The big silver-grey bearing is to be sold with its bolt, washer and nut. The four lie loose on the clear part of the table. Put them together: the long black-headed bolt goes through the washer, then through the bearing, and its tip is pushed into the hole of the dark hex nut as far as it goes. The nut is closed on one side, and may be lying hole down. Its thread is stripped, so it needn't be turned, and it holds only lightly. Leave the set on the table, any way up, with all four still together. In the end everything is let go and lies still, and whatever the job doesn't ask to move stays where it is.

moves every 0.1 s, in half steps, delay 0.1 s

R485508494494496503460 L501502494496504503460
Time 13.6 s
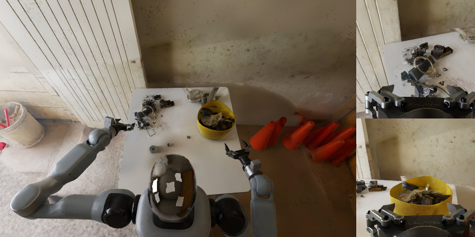C556 R575752378479526594598503521101e588759220 L413757416522562576597497475101e355705279

R468516488489492508460 L505504487495510506460
R433530477479482510460e552452495 L506506476489520512460
R406546465468472513466e575434503 L509512469484528519466
R437536474478480507477 L501502480491516513477
R432536474480478499488 L501504471488522514488
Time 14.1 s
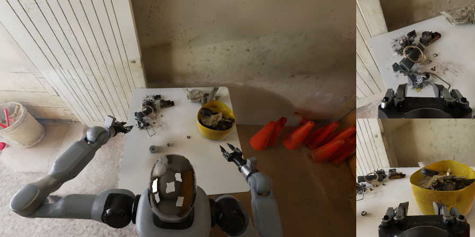C556 R562758373464538585593516532045e598751222 L416759411526570566592503460046e356701280

R402550463471466494500e591428545 L508518446478538520500
R383552457469458482500e632390584 L499522436473548526500e532328530
R391562455467456467500 L495520444475546523500e545338539
R393556454468456458500 L501522446476546519500
R405550457471458451500 L503520447478546516500
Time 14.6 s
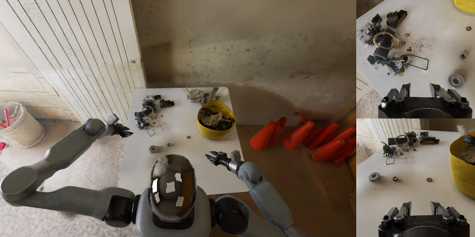C556 R537772365450565558582514555038e620726244 L421762399534585540570506429038e362674287

R417544459473462448500 L506514454483542511500e551418549
R432548462472466445500e415196812 L505512460484538510500e549428548
R443540471478474455500e385284744 L500512470487526507500
R455530479485480468500e385366670 L498508486494516503500
R480514492494490486500 L500500496497508501500
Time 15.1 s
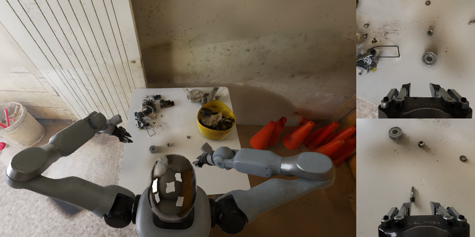C556 R519782357467590530568500573038e620670301 L425766389536592516543499410038e371658297

R498504504
hold
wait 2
R499502502501500498494 L513506505
R500504500499500497494 L529512508501498498500
R496508498498500499495e472472519 L563526517503494495500
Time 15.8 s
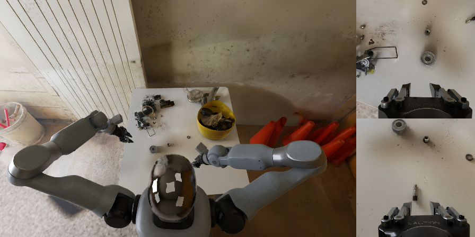C556 R517784357471591528566498575035e612663310 L426767390536592515541499409038e372658300

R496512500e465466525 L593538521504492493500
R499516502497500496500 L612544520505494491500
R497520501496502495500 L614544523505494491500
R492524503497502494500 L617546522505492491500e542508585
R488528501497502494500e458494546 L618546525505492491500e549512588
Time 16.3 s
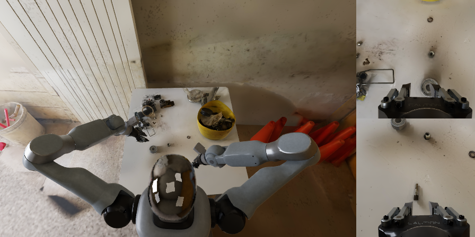C556 R516788357473593527567498574032e605659317 L450777397541588523549500413038e377662315

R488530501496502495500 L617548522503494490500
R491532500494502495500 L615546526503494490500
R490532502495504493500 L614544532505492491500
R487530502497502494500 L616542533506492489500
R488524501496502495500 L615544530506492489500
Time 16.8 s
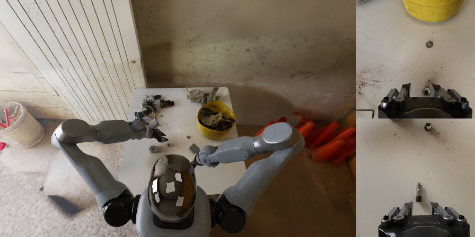C556 R513795357479595523569498573032e596660328 L479789404546584529555499416038e391669337

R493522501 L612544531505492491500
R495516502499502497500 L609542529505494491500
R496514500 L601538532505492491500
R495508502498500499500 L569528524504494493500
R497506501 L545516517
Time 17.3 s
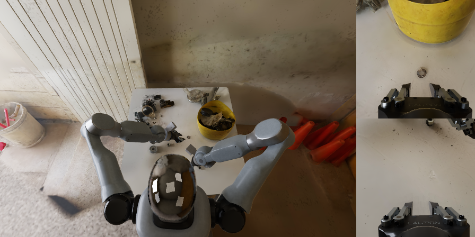C556 R512800357482596522570497571032e592662333 L506799411551578535560497420038e407681353

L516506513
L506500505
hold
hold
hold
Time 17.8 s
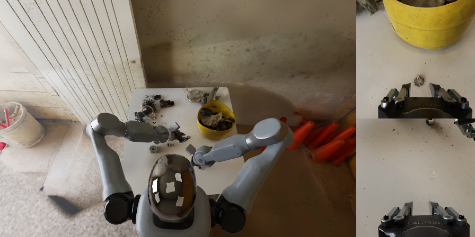C556 R511801357482596521570498571032e592662333 L510801413552577536560497420038e411684356

hold
R520498492497500496500
R537494485496500495500
R573488472491500491500
R602486460489500487500
R584488469492500489500
R555492477495500493500e494458468
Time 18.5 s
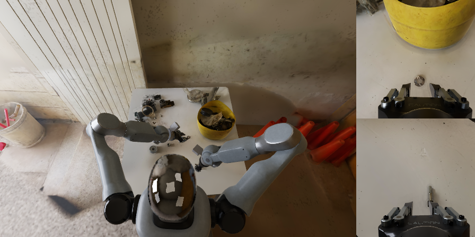C556 R527799351489598515569497572032e598658325 L510801413552577536561497420038e411684356

R526494489e480464487
R513496498
hold
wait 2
R501504503501500503500 L504506502501498498500
R499508506503500504500 L507510504
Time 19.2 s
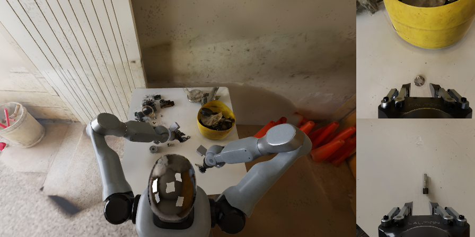C556 R532798349491599513569497572032e597654322 L510801413552577537561497421038e411684356

R500508504e488494505 L506510501
R499508506503500504500e486492506 L510506503
R501510512504500505500 L511508506
R502510510504502505500 L512510502
R501510507504502505500 L512510504
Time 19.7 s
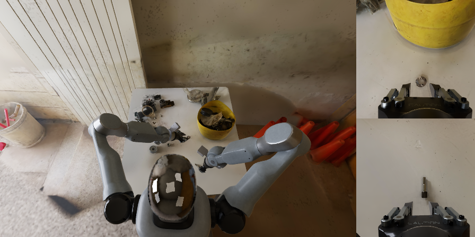C556 R531800351487598516569497572032e596654322 L510803414551577537562497421038e412686357

R500510509504500505500 L512510504
R499512506502500505500 L512510504
R498512508502500505500 L511508501
R499512511504500505500 L509506500
R501510507 L505506498
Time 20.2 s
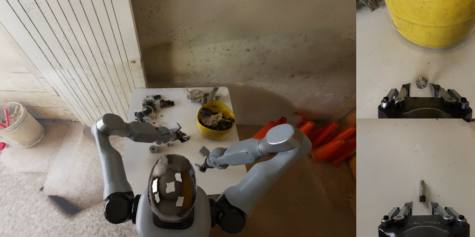C556 R530802354482596519569498572032e598657323 L512806416551577538562497421038e414688358

R501512503 L504508497
R499514506 L505510496
R500500500 L500500500
R500500500 L500500500
hold
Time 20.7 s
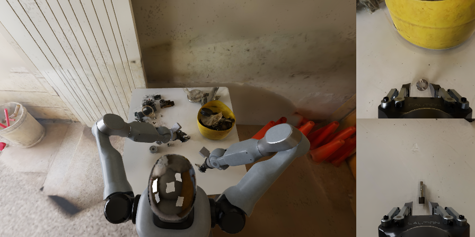C556 R530804354482596520569498572032e599659324 L512806416552577538562497421038e414689358

hold
hold
R498506504
R497512505
R496514507
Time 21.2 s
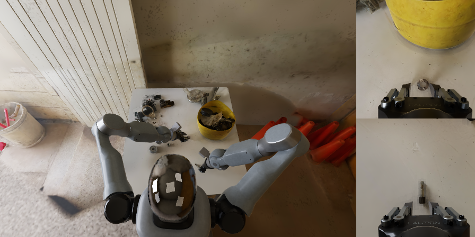C556 R530805354482596520569498572032e599659325 L512806416552577538562497421038e414689358

R499514506
R499510506
R498508504
R498508504
R500510500
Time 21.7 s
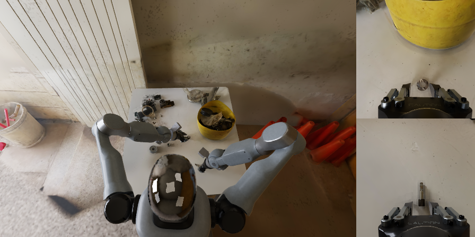C556 R529807355482596520569498572032e598661327 L512806416552577537561497421038e414689358

R500500500
R500500500
hold
hold
hold
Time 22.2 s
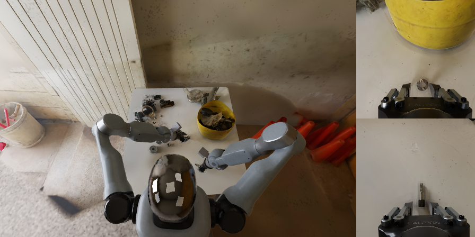C556 R529807355482596520569498572032e598661327 L513806416552577537561497421038e414689358

hold
R499498502502500501468 L502500501501498498462
R499498502502500501468 L504502502501498498462
R499500502500500500479 L501502503500500500473
R500500500500500500490 L499500502500500500478
R500500500500500500489 L497500501500500500478
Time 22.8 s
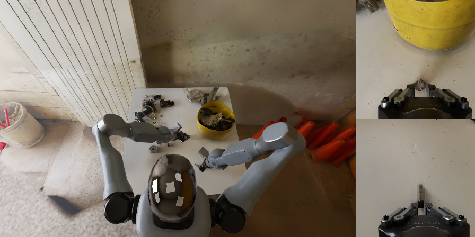C556 R529807356482596521569498572012e598661327 L513806416553576538562497421023e415689358

R499500497500500500489 L497500501502500501478
hold
hold
hold
hold
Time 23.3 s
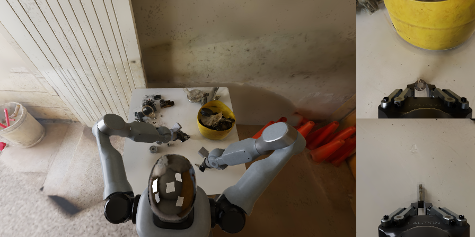C556 R529807356482596521569497572012e598661327 L513806416552576538561497421023e413689358

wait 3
R499490502 L496488498498498499490
R498478504504498502490 L494474495
R482468518519496512490 L480452469491490482490
R468466526529494522490 L468438445484482467490
R451480533541492530490 L447442412472474454490
R440492546551490536490 L443442394465472446490
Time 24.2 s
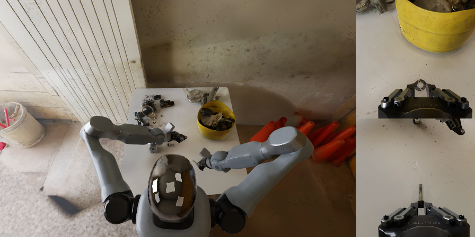C556 R522798364467585541566490575012e604666323 L504796407562569537568476431023e397688347

R439506538553490537490e542618524 L436448385460472443490
R443510540553494537490e528638537 L437450386458474442490
R448508540547496531490 L456466403464480452490
R450506540543496527490 L473482418470486462490
R463500528526498516490 L499496450482494477490
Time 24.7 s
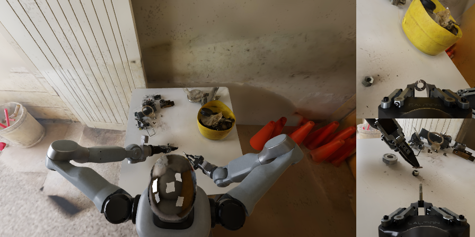C556 R508795373443547568565476572012e610689329 L490790382581550532559431458023e370695325

R481504515511500506490 L509510478493496492490
R489496508 L513502496
L507496499
L503494504
L502494505
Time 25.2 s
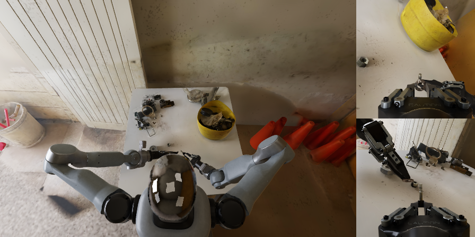C556 R504795376441538571566473570012e608698332 L491791376583546531555425464023e368698322

L502494505
L502494505
L502494505
L502494505
L502494505
L501496503
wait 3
L503498506
L505498512
L506498514
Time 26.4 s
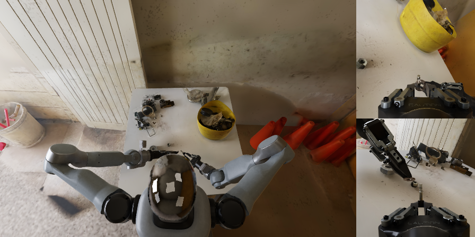C556 R504795376441538571566473570012e608698333 L492791377583546531555425464023e368698322

L506502514
L506502510
L505502512
L504502513
L505502512
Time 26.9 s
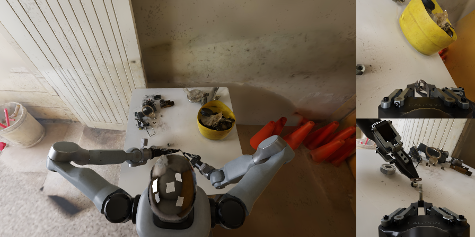C556 R504795376441538571566473570012e608698333 L493790380583546531555425464023e370698325

L506502510
L509504509
L509508505
L507512499
L505510498
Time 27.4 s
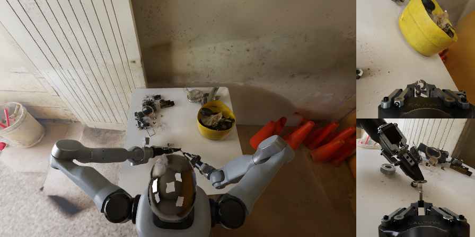C556 R504795376441538571566473570012e608698333 L496791382583546531555425464023e372698328

L507510499
L509512496
L508514493
R496496500 L500500500500500500490
R494494499 L500500500
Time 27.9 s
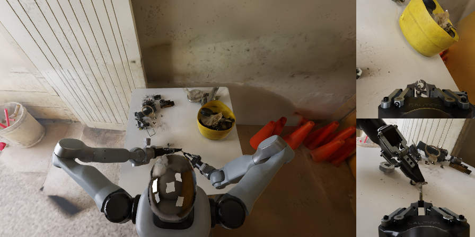C556 R505796376442538572567472569012e608698333 L497792382583545532555425464023e373699330

R494494499
R496496498 L502504496
R496496498 L498500499
R496496498 L494496499
R496496498 L492498498
L493500496
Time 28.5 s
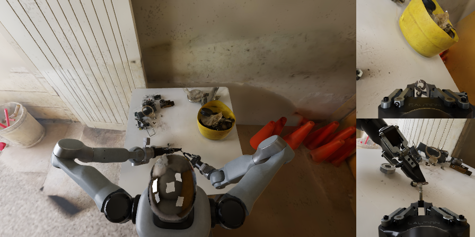C556 R504795376441538571566473570012e608698333 L496792383583545532555425464023e373699329

L497502496
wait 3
L501502494
L505504491
L507508490
L510512489
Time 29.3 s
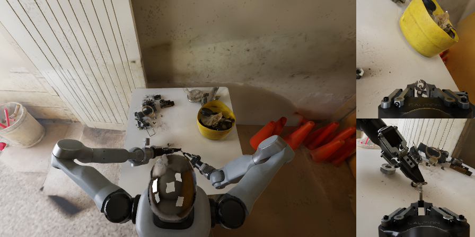C556 R504795375441538571566473570012e608698333 L496792382583545533555425464023e372699329

L510512489
R496496503 L500500500500500500490
R495494502 L500500500
R495494502
R495494502 L502502496
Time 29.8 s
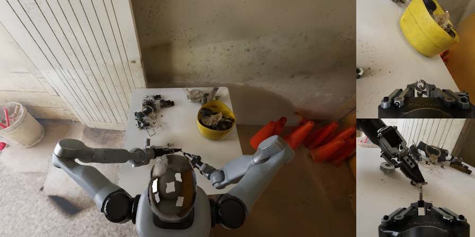C556 R505796375441538571567473569012e608698332 L496793382583545533555425464023e373700329

R495494502 L498498499
R495494502 L493494501
R496496503 L494494499
L496498495
L498502495
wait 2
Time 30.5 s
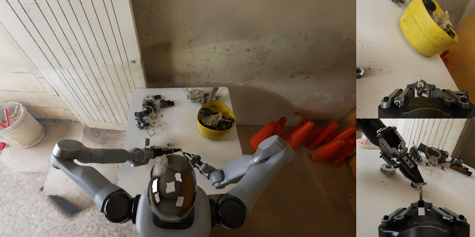C556 R504795376441538571566473570012e608698332 L496792382583545533555425464023e372699328

hold
L503504499
L505506498
L508508497
L509510500
L506506501
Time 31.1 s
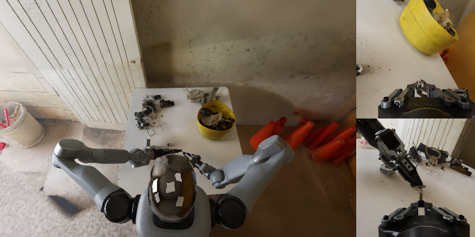C556 R504795376441538571566473570012e608698333 L497793381583545533555425464023e373700330

L506506501
L507508499
L506508501
L505506503
L506506501
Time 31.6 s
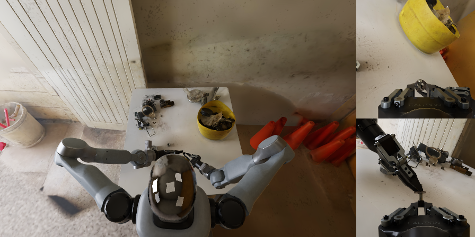C556 R504795376441538571566473570012e608698333 L499795380583545532555425464023e374701331

L504504502
hold
L500498504
L500498504
L500500504
L500500504
L498498504
L498498504
L500498504
L500498504
L500498504
L500498504
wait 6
L500500500500500500540
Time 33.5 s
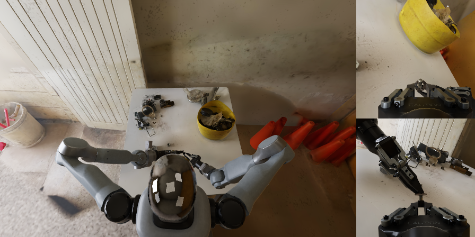C556 R504795376441538571566473570012e608698333 L499796380583545533555425464023e375702332

L500500500500500500540
L500500500500500500540
L500500500500500500523
L500500500500500500510
hold
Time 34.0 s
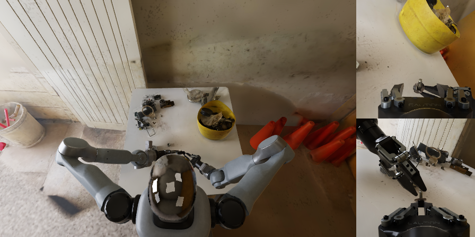C556 R504795376441538571566473570012e608698333 L499796380583545533555425464069e375701332

hold
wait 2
L487492500
L476484499
L449478498501496507500
L430474495501494516500
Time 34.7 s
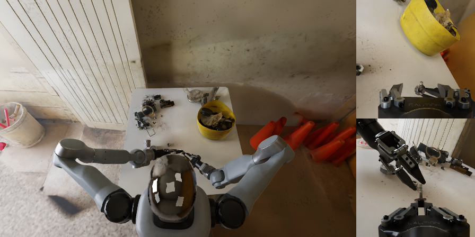C556 R504795376441538571566473570012e608698333 L495794381582546534556426464069e372699328

L410490500501486537500
L400512502502482553500
L400520498501480559500
L397526498500478565500
L403526497498482564500
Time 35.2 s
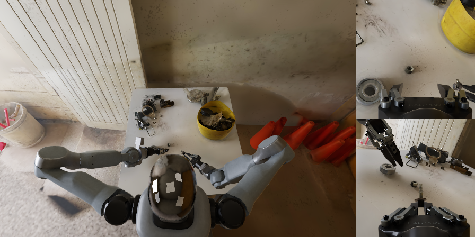C556 R504795376441538571566473570012e608698333 L467794384548574547587458476069e366689316

L408526500497484562500
L430522500497488546500
L460512499499494529500
L482506500500496513500
L498502499
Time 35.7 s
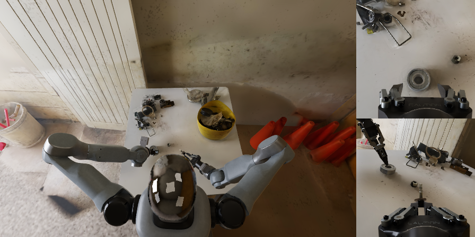C556 R504795376441538571566473570012e608698333 L449797384509587549599497487069e375681327

hold
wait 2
L498508504
L498516508
L500524513
L501526516
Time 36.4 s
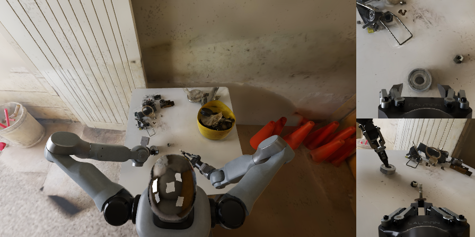C556 R504795376441538571566473570012e608698333 L449799385508587549599498488070e376681329

L501518512
L502514510
L504514509
L502514510
L502510510
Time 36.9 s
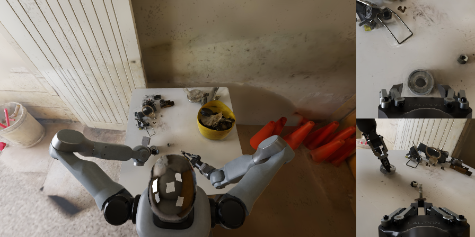C556 R504795376441538571566473570012e608698333 L449804387508587548599498488070e379683333

L503512508
L503512508
L501512507
L502506505
hold
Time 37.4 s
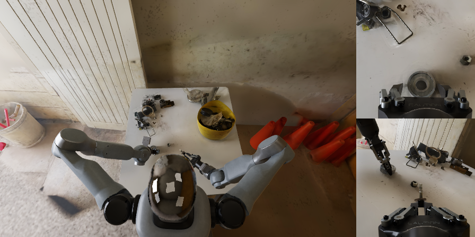C556 R504795376441538571566473570012e608698333 L449807389508587549599498488070e380685335

hold
hold
hold
L501500503498500499460
L501500503498500499460
L497502501500500500460
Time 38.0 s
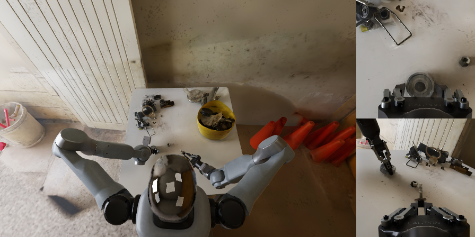C556 R504795376441538571566473570012e608698333 L450806390508587549599497488053e380685335

L499502497500500500460
L497504496498500499460
L497504496497500501460
L497504496
L497502496
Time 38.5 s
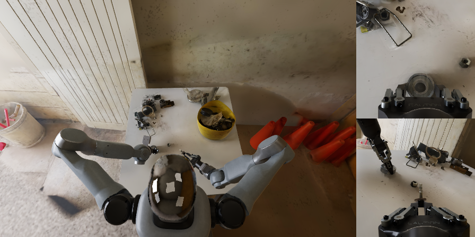C556 R504795376441538571566473570012e607698333 L450806390508587549599497488053e380685334

L497502496
L497504496
L497504496
L497502496
R498500504501498498490 L498492495500500500490
R495500509502498496490 L498480495501500498490
R489500521508494493490 L512460499504504484490
R484498530512490490490 L525448504508508472490
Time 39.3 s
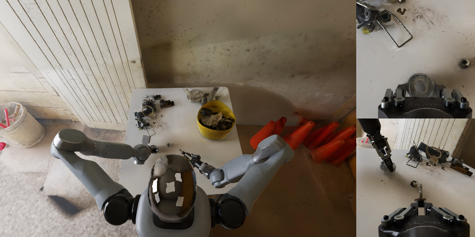C556 R503795377440538571565471570012e606697334 L450803390511586549599495487053e378685332

R480500544517486489490 L537450508513512457490
R475500552523482487490 L549454510517516446490
R471502560525480486490 L544458511517514441490
R471502560525480486490 L544456519515516440490
R473500551522484489490e479508518 L542460519514516442490
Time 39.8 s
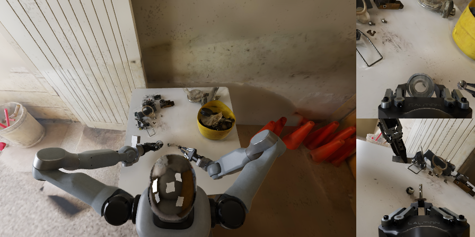C556 R496795388433532567548450572012e599697340 L465791393558561554581450468053e365692314

R475498543518486491490e485510512 L542460524514516442490
R480496530512490495490 L544478520511514456490
R482496522511494497490 L541496521508510468490
R488496510505496498490 L536504514505506482490
R492498503 L521512511
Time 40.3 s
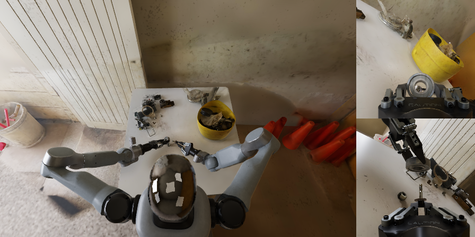C556 R491795395429528565540440569012e595698343 L476787397581531550555429456053e366699319

R497498501 L512504506
R497496501 L505498503
L498498504
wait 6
L504502502
L509506505
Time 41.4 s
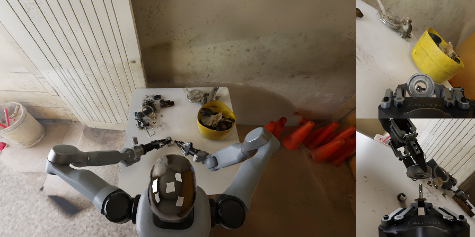C556 R490794395429528565540440569012e595697343 L478789398581530550554429455053e368701323

L511508506
L511510506
L509508505
L510510503
L510508503
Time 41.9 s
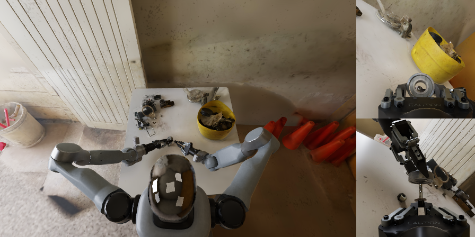C556 R490794395429528565540440570012e595697343 L481790399581530550554429455053e370702326

L509508500
L511508501
L511510501
L511510501
L509510500
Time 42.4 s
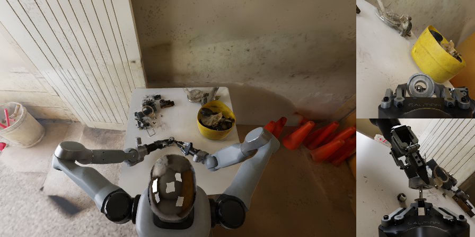C556 R490794395429528565540440570012e595697343 L483792400581530550554429455053e372703328

L511510501
L509510500
L508510502
L508512502
L508510502
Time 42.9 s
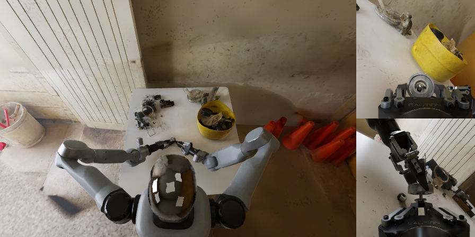C556 R490794395429528565540440570012e595697343 L485794400581530550554429455053e374705331

L509510500
L509510500
L504508500
L502504501
hold
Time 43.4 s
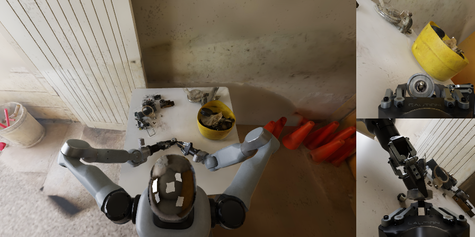C556 R490794395429528565540440570012e595697343 L487796400581530550554429455053e375706332

hold
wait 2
L500500500500500500517
L500500500500500500517
L500500500500500500515
L498502499500500500505
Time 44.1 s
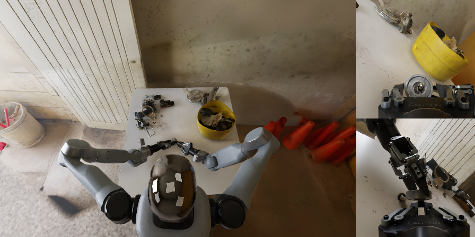C556 R490795395429528565540440570012e595697343 L487796400581530550554429455066e375706332

hold
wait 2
L489498494
L480492492
R502502501 L464486483504500502500
R506504501497502501490 L456482477508500506500
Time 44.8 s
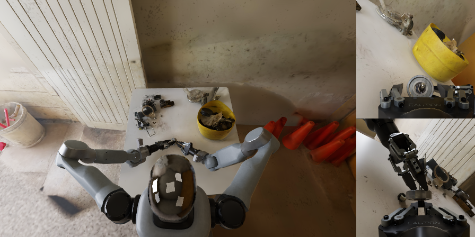C556 R490794395429528565540440570012e595697343 L484795400581530551555429455069e374705330

R513506500483512498490 L458502476520496517500
R517506498469520495490 L470518480534494526500
R509488491454528501490 L483536476538494535500
R507482490445534505490 L490544479541494542500e514524521
R504478488443536513490 L498542478540496541500e513536518
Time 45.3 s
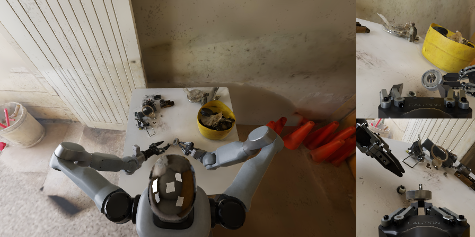C556 R495796396442547566553460575012e597691341 L474797396570532563571459442069e371704328

R503478490445536519490 L491540482534494538500
R504480493448536527490e545504460 L499526488524496528500
R505478496451536533490e551518459 L502520488513498518500e503528499
R509482496456538540490 L502510492505500507500e490524484
R511484497463538546490
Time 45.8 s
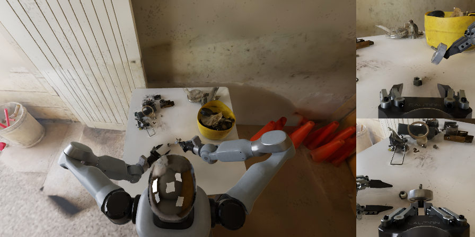C556 R497792395449566555580512559012e606689332 L473803393559533573579493439069e375711331

R513490496468538549490
R513490498474536550490
R509494496482526538490
R507498495490516524490
R499498497496508512490 Le494506490
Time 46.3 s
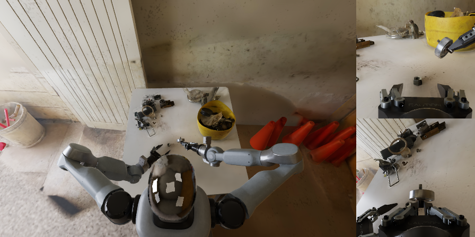C556 R502790395441558556580554528012e616698322 L473803393559533574579493439069e374712330

Le494506490
hold
hold
hold
hold
L502500505502500501467
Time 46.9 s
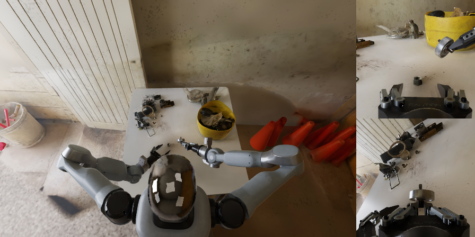C556 R502790395441557557579556526012e617699321 L473803393559533574579494439069e373713329

L503502511501500503467
L504504513499500502476
L502502517500500500493
L503500515
L503502515
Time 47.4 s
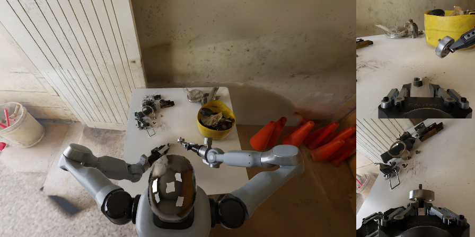C556 R502790394441557557578556526012e617699321 L474803394559533573579494439037e374713330

L506504514
L504504513
L505504512
L505504512
L506504510
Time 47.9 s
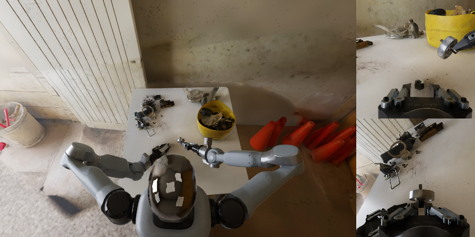C556 R502790394441557557578556526012e617699321 L476804397559533573579494439037e376714332

L503506508
L500510504
L498510504
L498510504
L496510503
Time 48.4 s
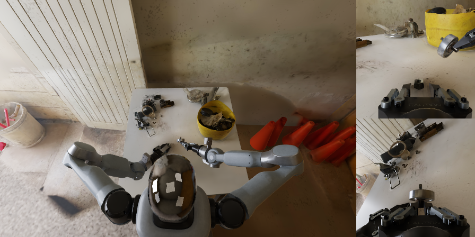C556 R502790394441557557578556526012e617699321 L477805398559533573579494439037e377715334

L495512502
L500500500
L500500500500500500500
hold
hold
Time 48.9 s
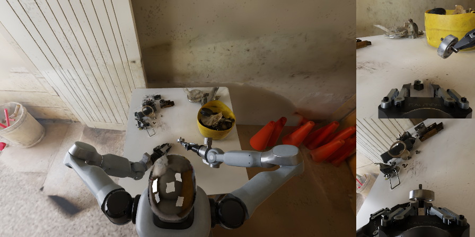C556 R502790394441557557578556526012e617699321 L477805398560532573579494439037e377715334

hold
L497502501500500500463
L496502498500500500463
L496502498500500500475
L496502498500500500482
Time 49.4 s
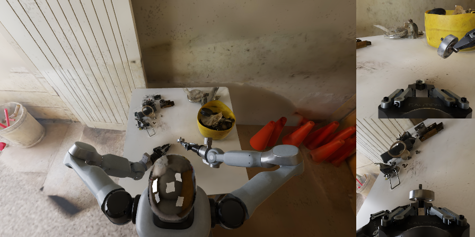C556 R502790394441557557578556526012e617699321 L477805398560532573579494438019e377715334

L498502499500500500482
L498502499500500500482
L500490500
L499478502501500503490
L506462505508508515490
L513456509516514526490
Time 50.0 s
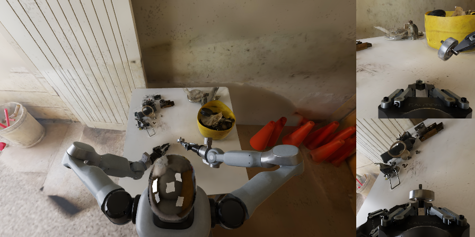C556 R502790394441557557578556526012e617699321 L477803399560533573578497437019e377713334

L519458515524522537490
L523470512528530546490
L523472516533534549490
L521476516533534549490
L521478516533534549490
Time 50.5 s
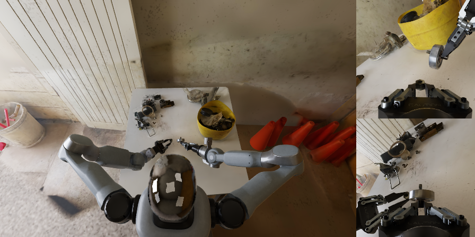C556 R502790394441557557578556526012e617699321 L483793402563539567554540426019e379699337

L523476516534536547490
L523476516534538547490
L518478521534538547490
L518476523536538543490
L517478520536540543490
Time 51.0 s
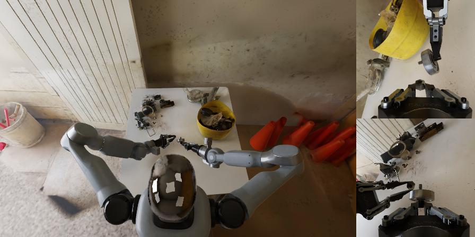C556 R502790394441557557578556526012e617699321 L492786405566547558503576435019e389684342

L517478520536542543490
L519474524537542542490
L517476524536542539490
L518478523537544537490
L518488514529536531490
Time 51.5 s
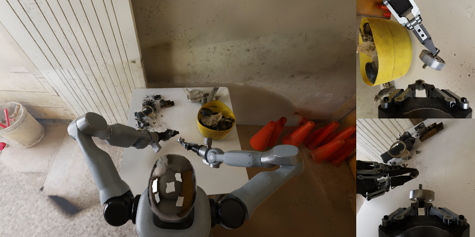C556 R502790394441557557578556526012e617699321 L499781407568555549453584472019e403668346

L520500501524528524490
L517510493513516514490
L512514490506506505490
L505508494
L504502493
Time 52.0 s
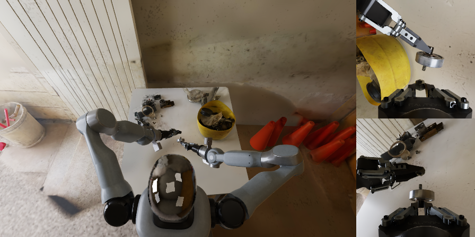C556 R502790394441557557578556526012e617699321 L503783406568558545438578493019e412664348

hold
hold
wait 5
L499504497
L499510493500502500490
L500512491
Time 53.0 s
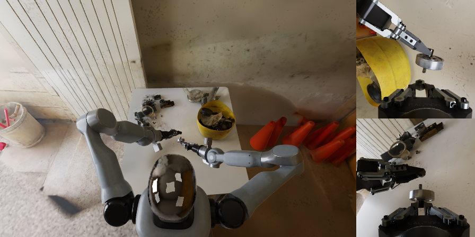C556 R502790394441557557578556526012e617699321 L504783405568558545438578494019e413664348

L499512488
L500508487
L500508487
L499506493
L499504497
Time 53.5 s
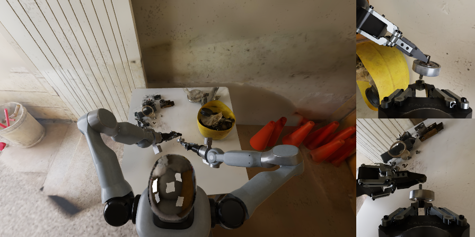C556 R502790394441557557578556526012e617699321 L504785403568558545438578494019e413665349

hold
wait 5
L500500496
L500500491
L501500489
L501500494
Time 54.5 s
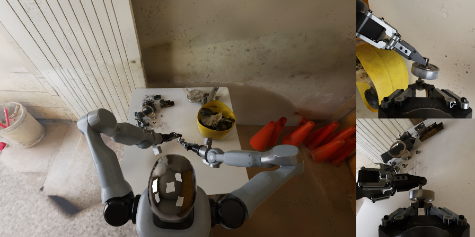C556 R502790394441557557578556526012e617699321 L504785401568558544438578494019e413665349

L503498495
L504496493
L502494492
L503494490
L504496493502502501490
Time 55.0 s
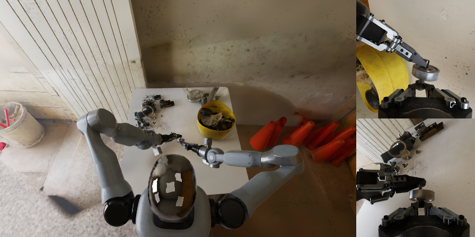C556 R502790394440557557578557526012e617699321 L504785400568558545437578494019e412665349

L504496493506502501490
L504498493515502501490
L505500491524504501490
R503502499 L506504489526504502490
L506504489523504503490
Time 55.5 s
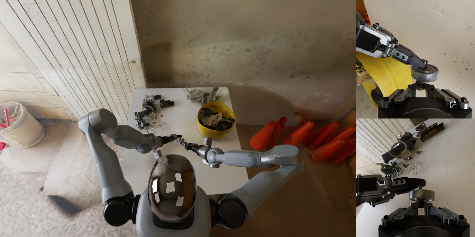C556 R501790394440556557578557526012e617699321 L503785400568552552436577506019e413666350

L505506487521504502490
L505506487521504502490
L504508484511502501490
L503508481
R501498503 L504506484
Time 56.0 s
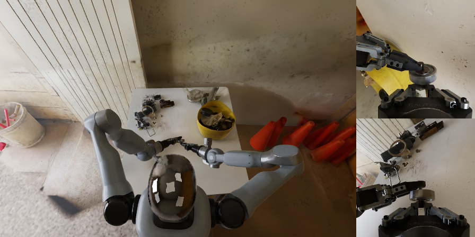C556 R501790394440557557578557526012e617699321 L504786398568544559435573520019e415671353

R503498504 L505504491
R502498505 L504500497e485502494
R502498505 L504496502e483500493
R502496505 L504494505
R502498505 L504496505
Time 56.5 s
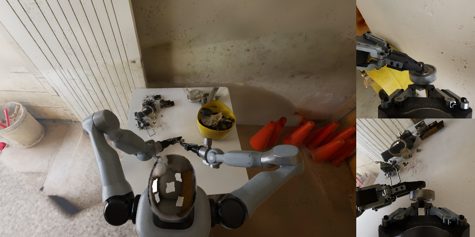C556 R501790394440557557578557526012e617699321 L504786398568545558435574519019e414672353

R502498505 L504498502
hold
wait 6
L501500498500502500518
L501500498500502500518
L500500500500500500515
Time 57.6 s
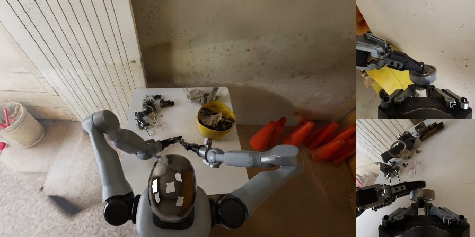C556 R502790394441557557579556526012e617699321 L504786398568545558435574520025e414671352

R496498495 L498500504500498500505
R497500494
R497500494 L496500503
R497500496 L496500503
R497500496 L496500503
R497500496 L496502503
R497500496 L487490507
R497500496 L478480511
R497502492 L452456514
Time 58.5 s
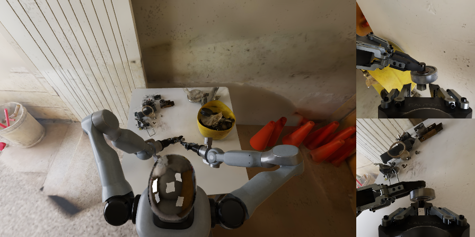C556 R502790395441557557579556525012e617699321 L503784398569545558436574520035e412670351

R498504490497498501490 L436440510
R500514491479498501490 L441448505
R501522494463500501490 L458466498
R500518513461500502490 L478486495
R498524517457498500490 L491494500
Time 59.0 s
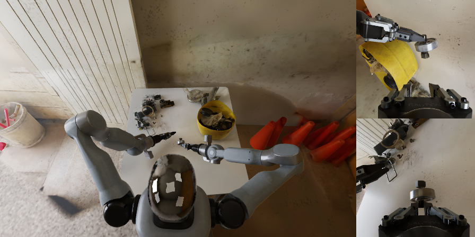C556 R501794392439566545578561515012e616698322 L492773399568544558435574520035e405659342

R504526518473500500490
R504524518491502500490
R502530501
R501526494 Le487506495
R503518495 Le487506495
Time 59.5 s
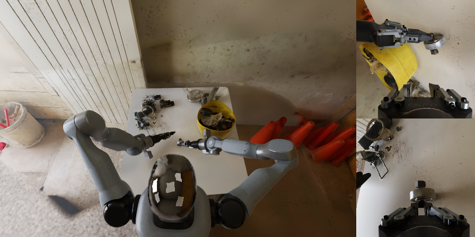C556 R501800395439572534577564505012e613698327 L492773399568545558435574520035e405659341

R502516496
R502512496
R504508497
R504506497
R504506497
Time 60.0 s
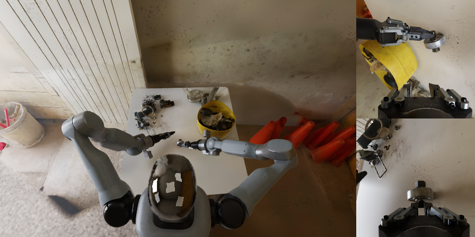C556 R501802395439572534577564505012e612699327 L491773399568544558435574519035e403659341

R504506497
R504506497
R501504498
R501504498
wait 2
R499502497500500500529
R499502497500500500529
R501502498500500500524
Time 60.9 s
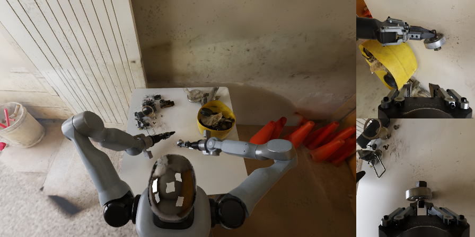C556 R501802395439572533577563505024e612699327 L491773399568545558435574519035e403659341

R499500497500500500508
R501500498
R499500497
R498502499
R498502499
R505494494
R512488490
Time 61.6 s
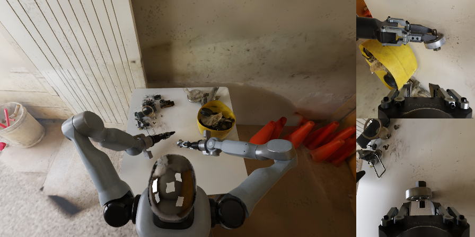C556 R502802394439572534577564505039e614698325 L491773399568545558435574519035e403659341

R526472480
R536460469
R540454467
R536454465
R525464474
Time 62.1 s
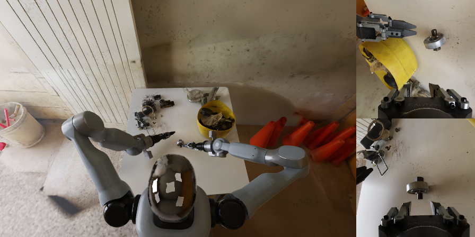C556 R510794389439572534577563504039e619695317 L491773399568545558435574519035e403659341

R515476483
R507490490
R502498496
hold
hold
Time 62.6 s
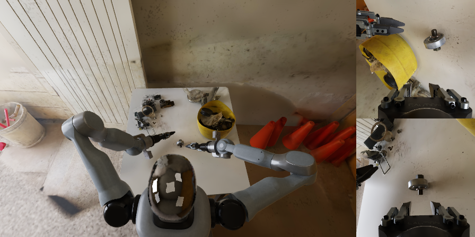C556 R513790386439572534577564505039e623694310 L491773399568545558435574519035e403659341

hold
hold
hold
hold
hold
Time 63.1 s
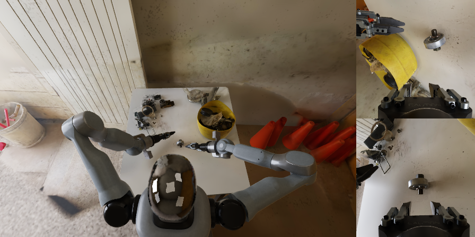C556 R513790386439572534577563505039e623694310 L491773399568545558435574519035e403659341

hold
hold
hold
hold
hold
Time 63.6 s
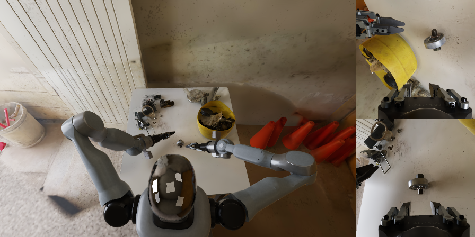C556 R513790386439572534577563505039e623694310 L491773399568545558435574519035e403659341

done
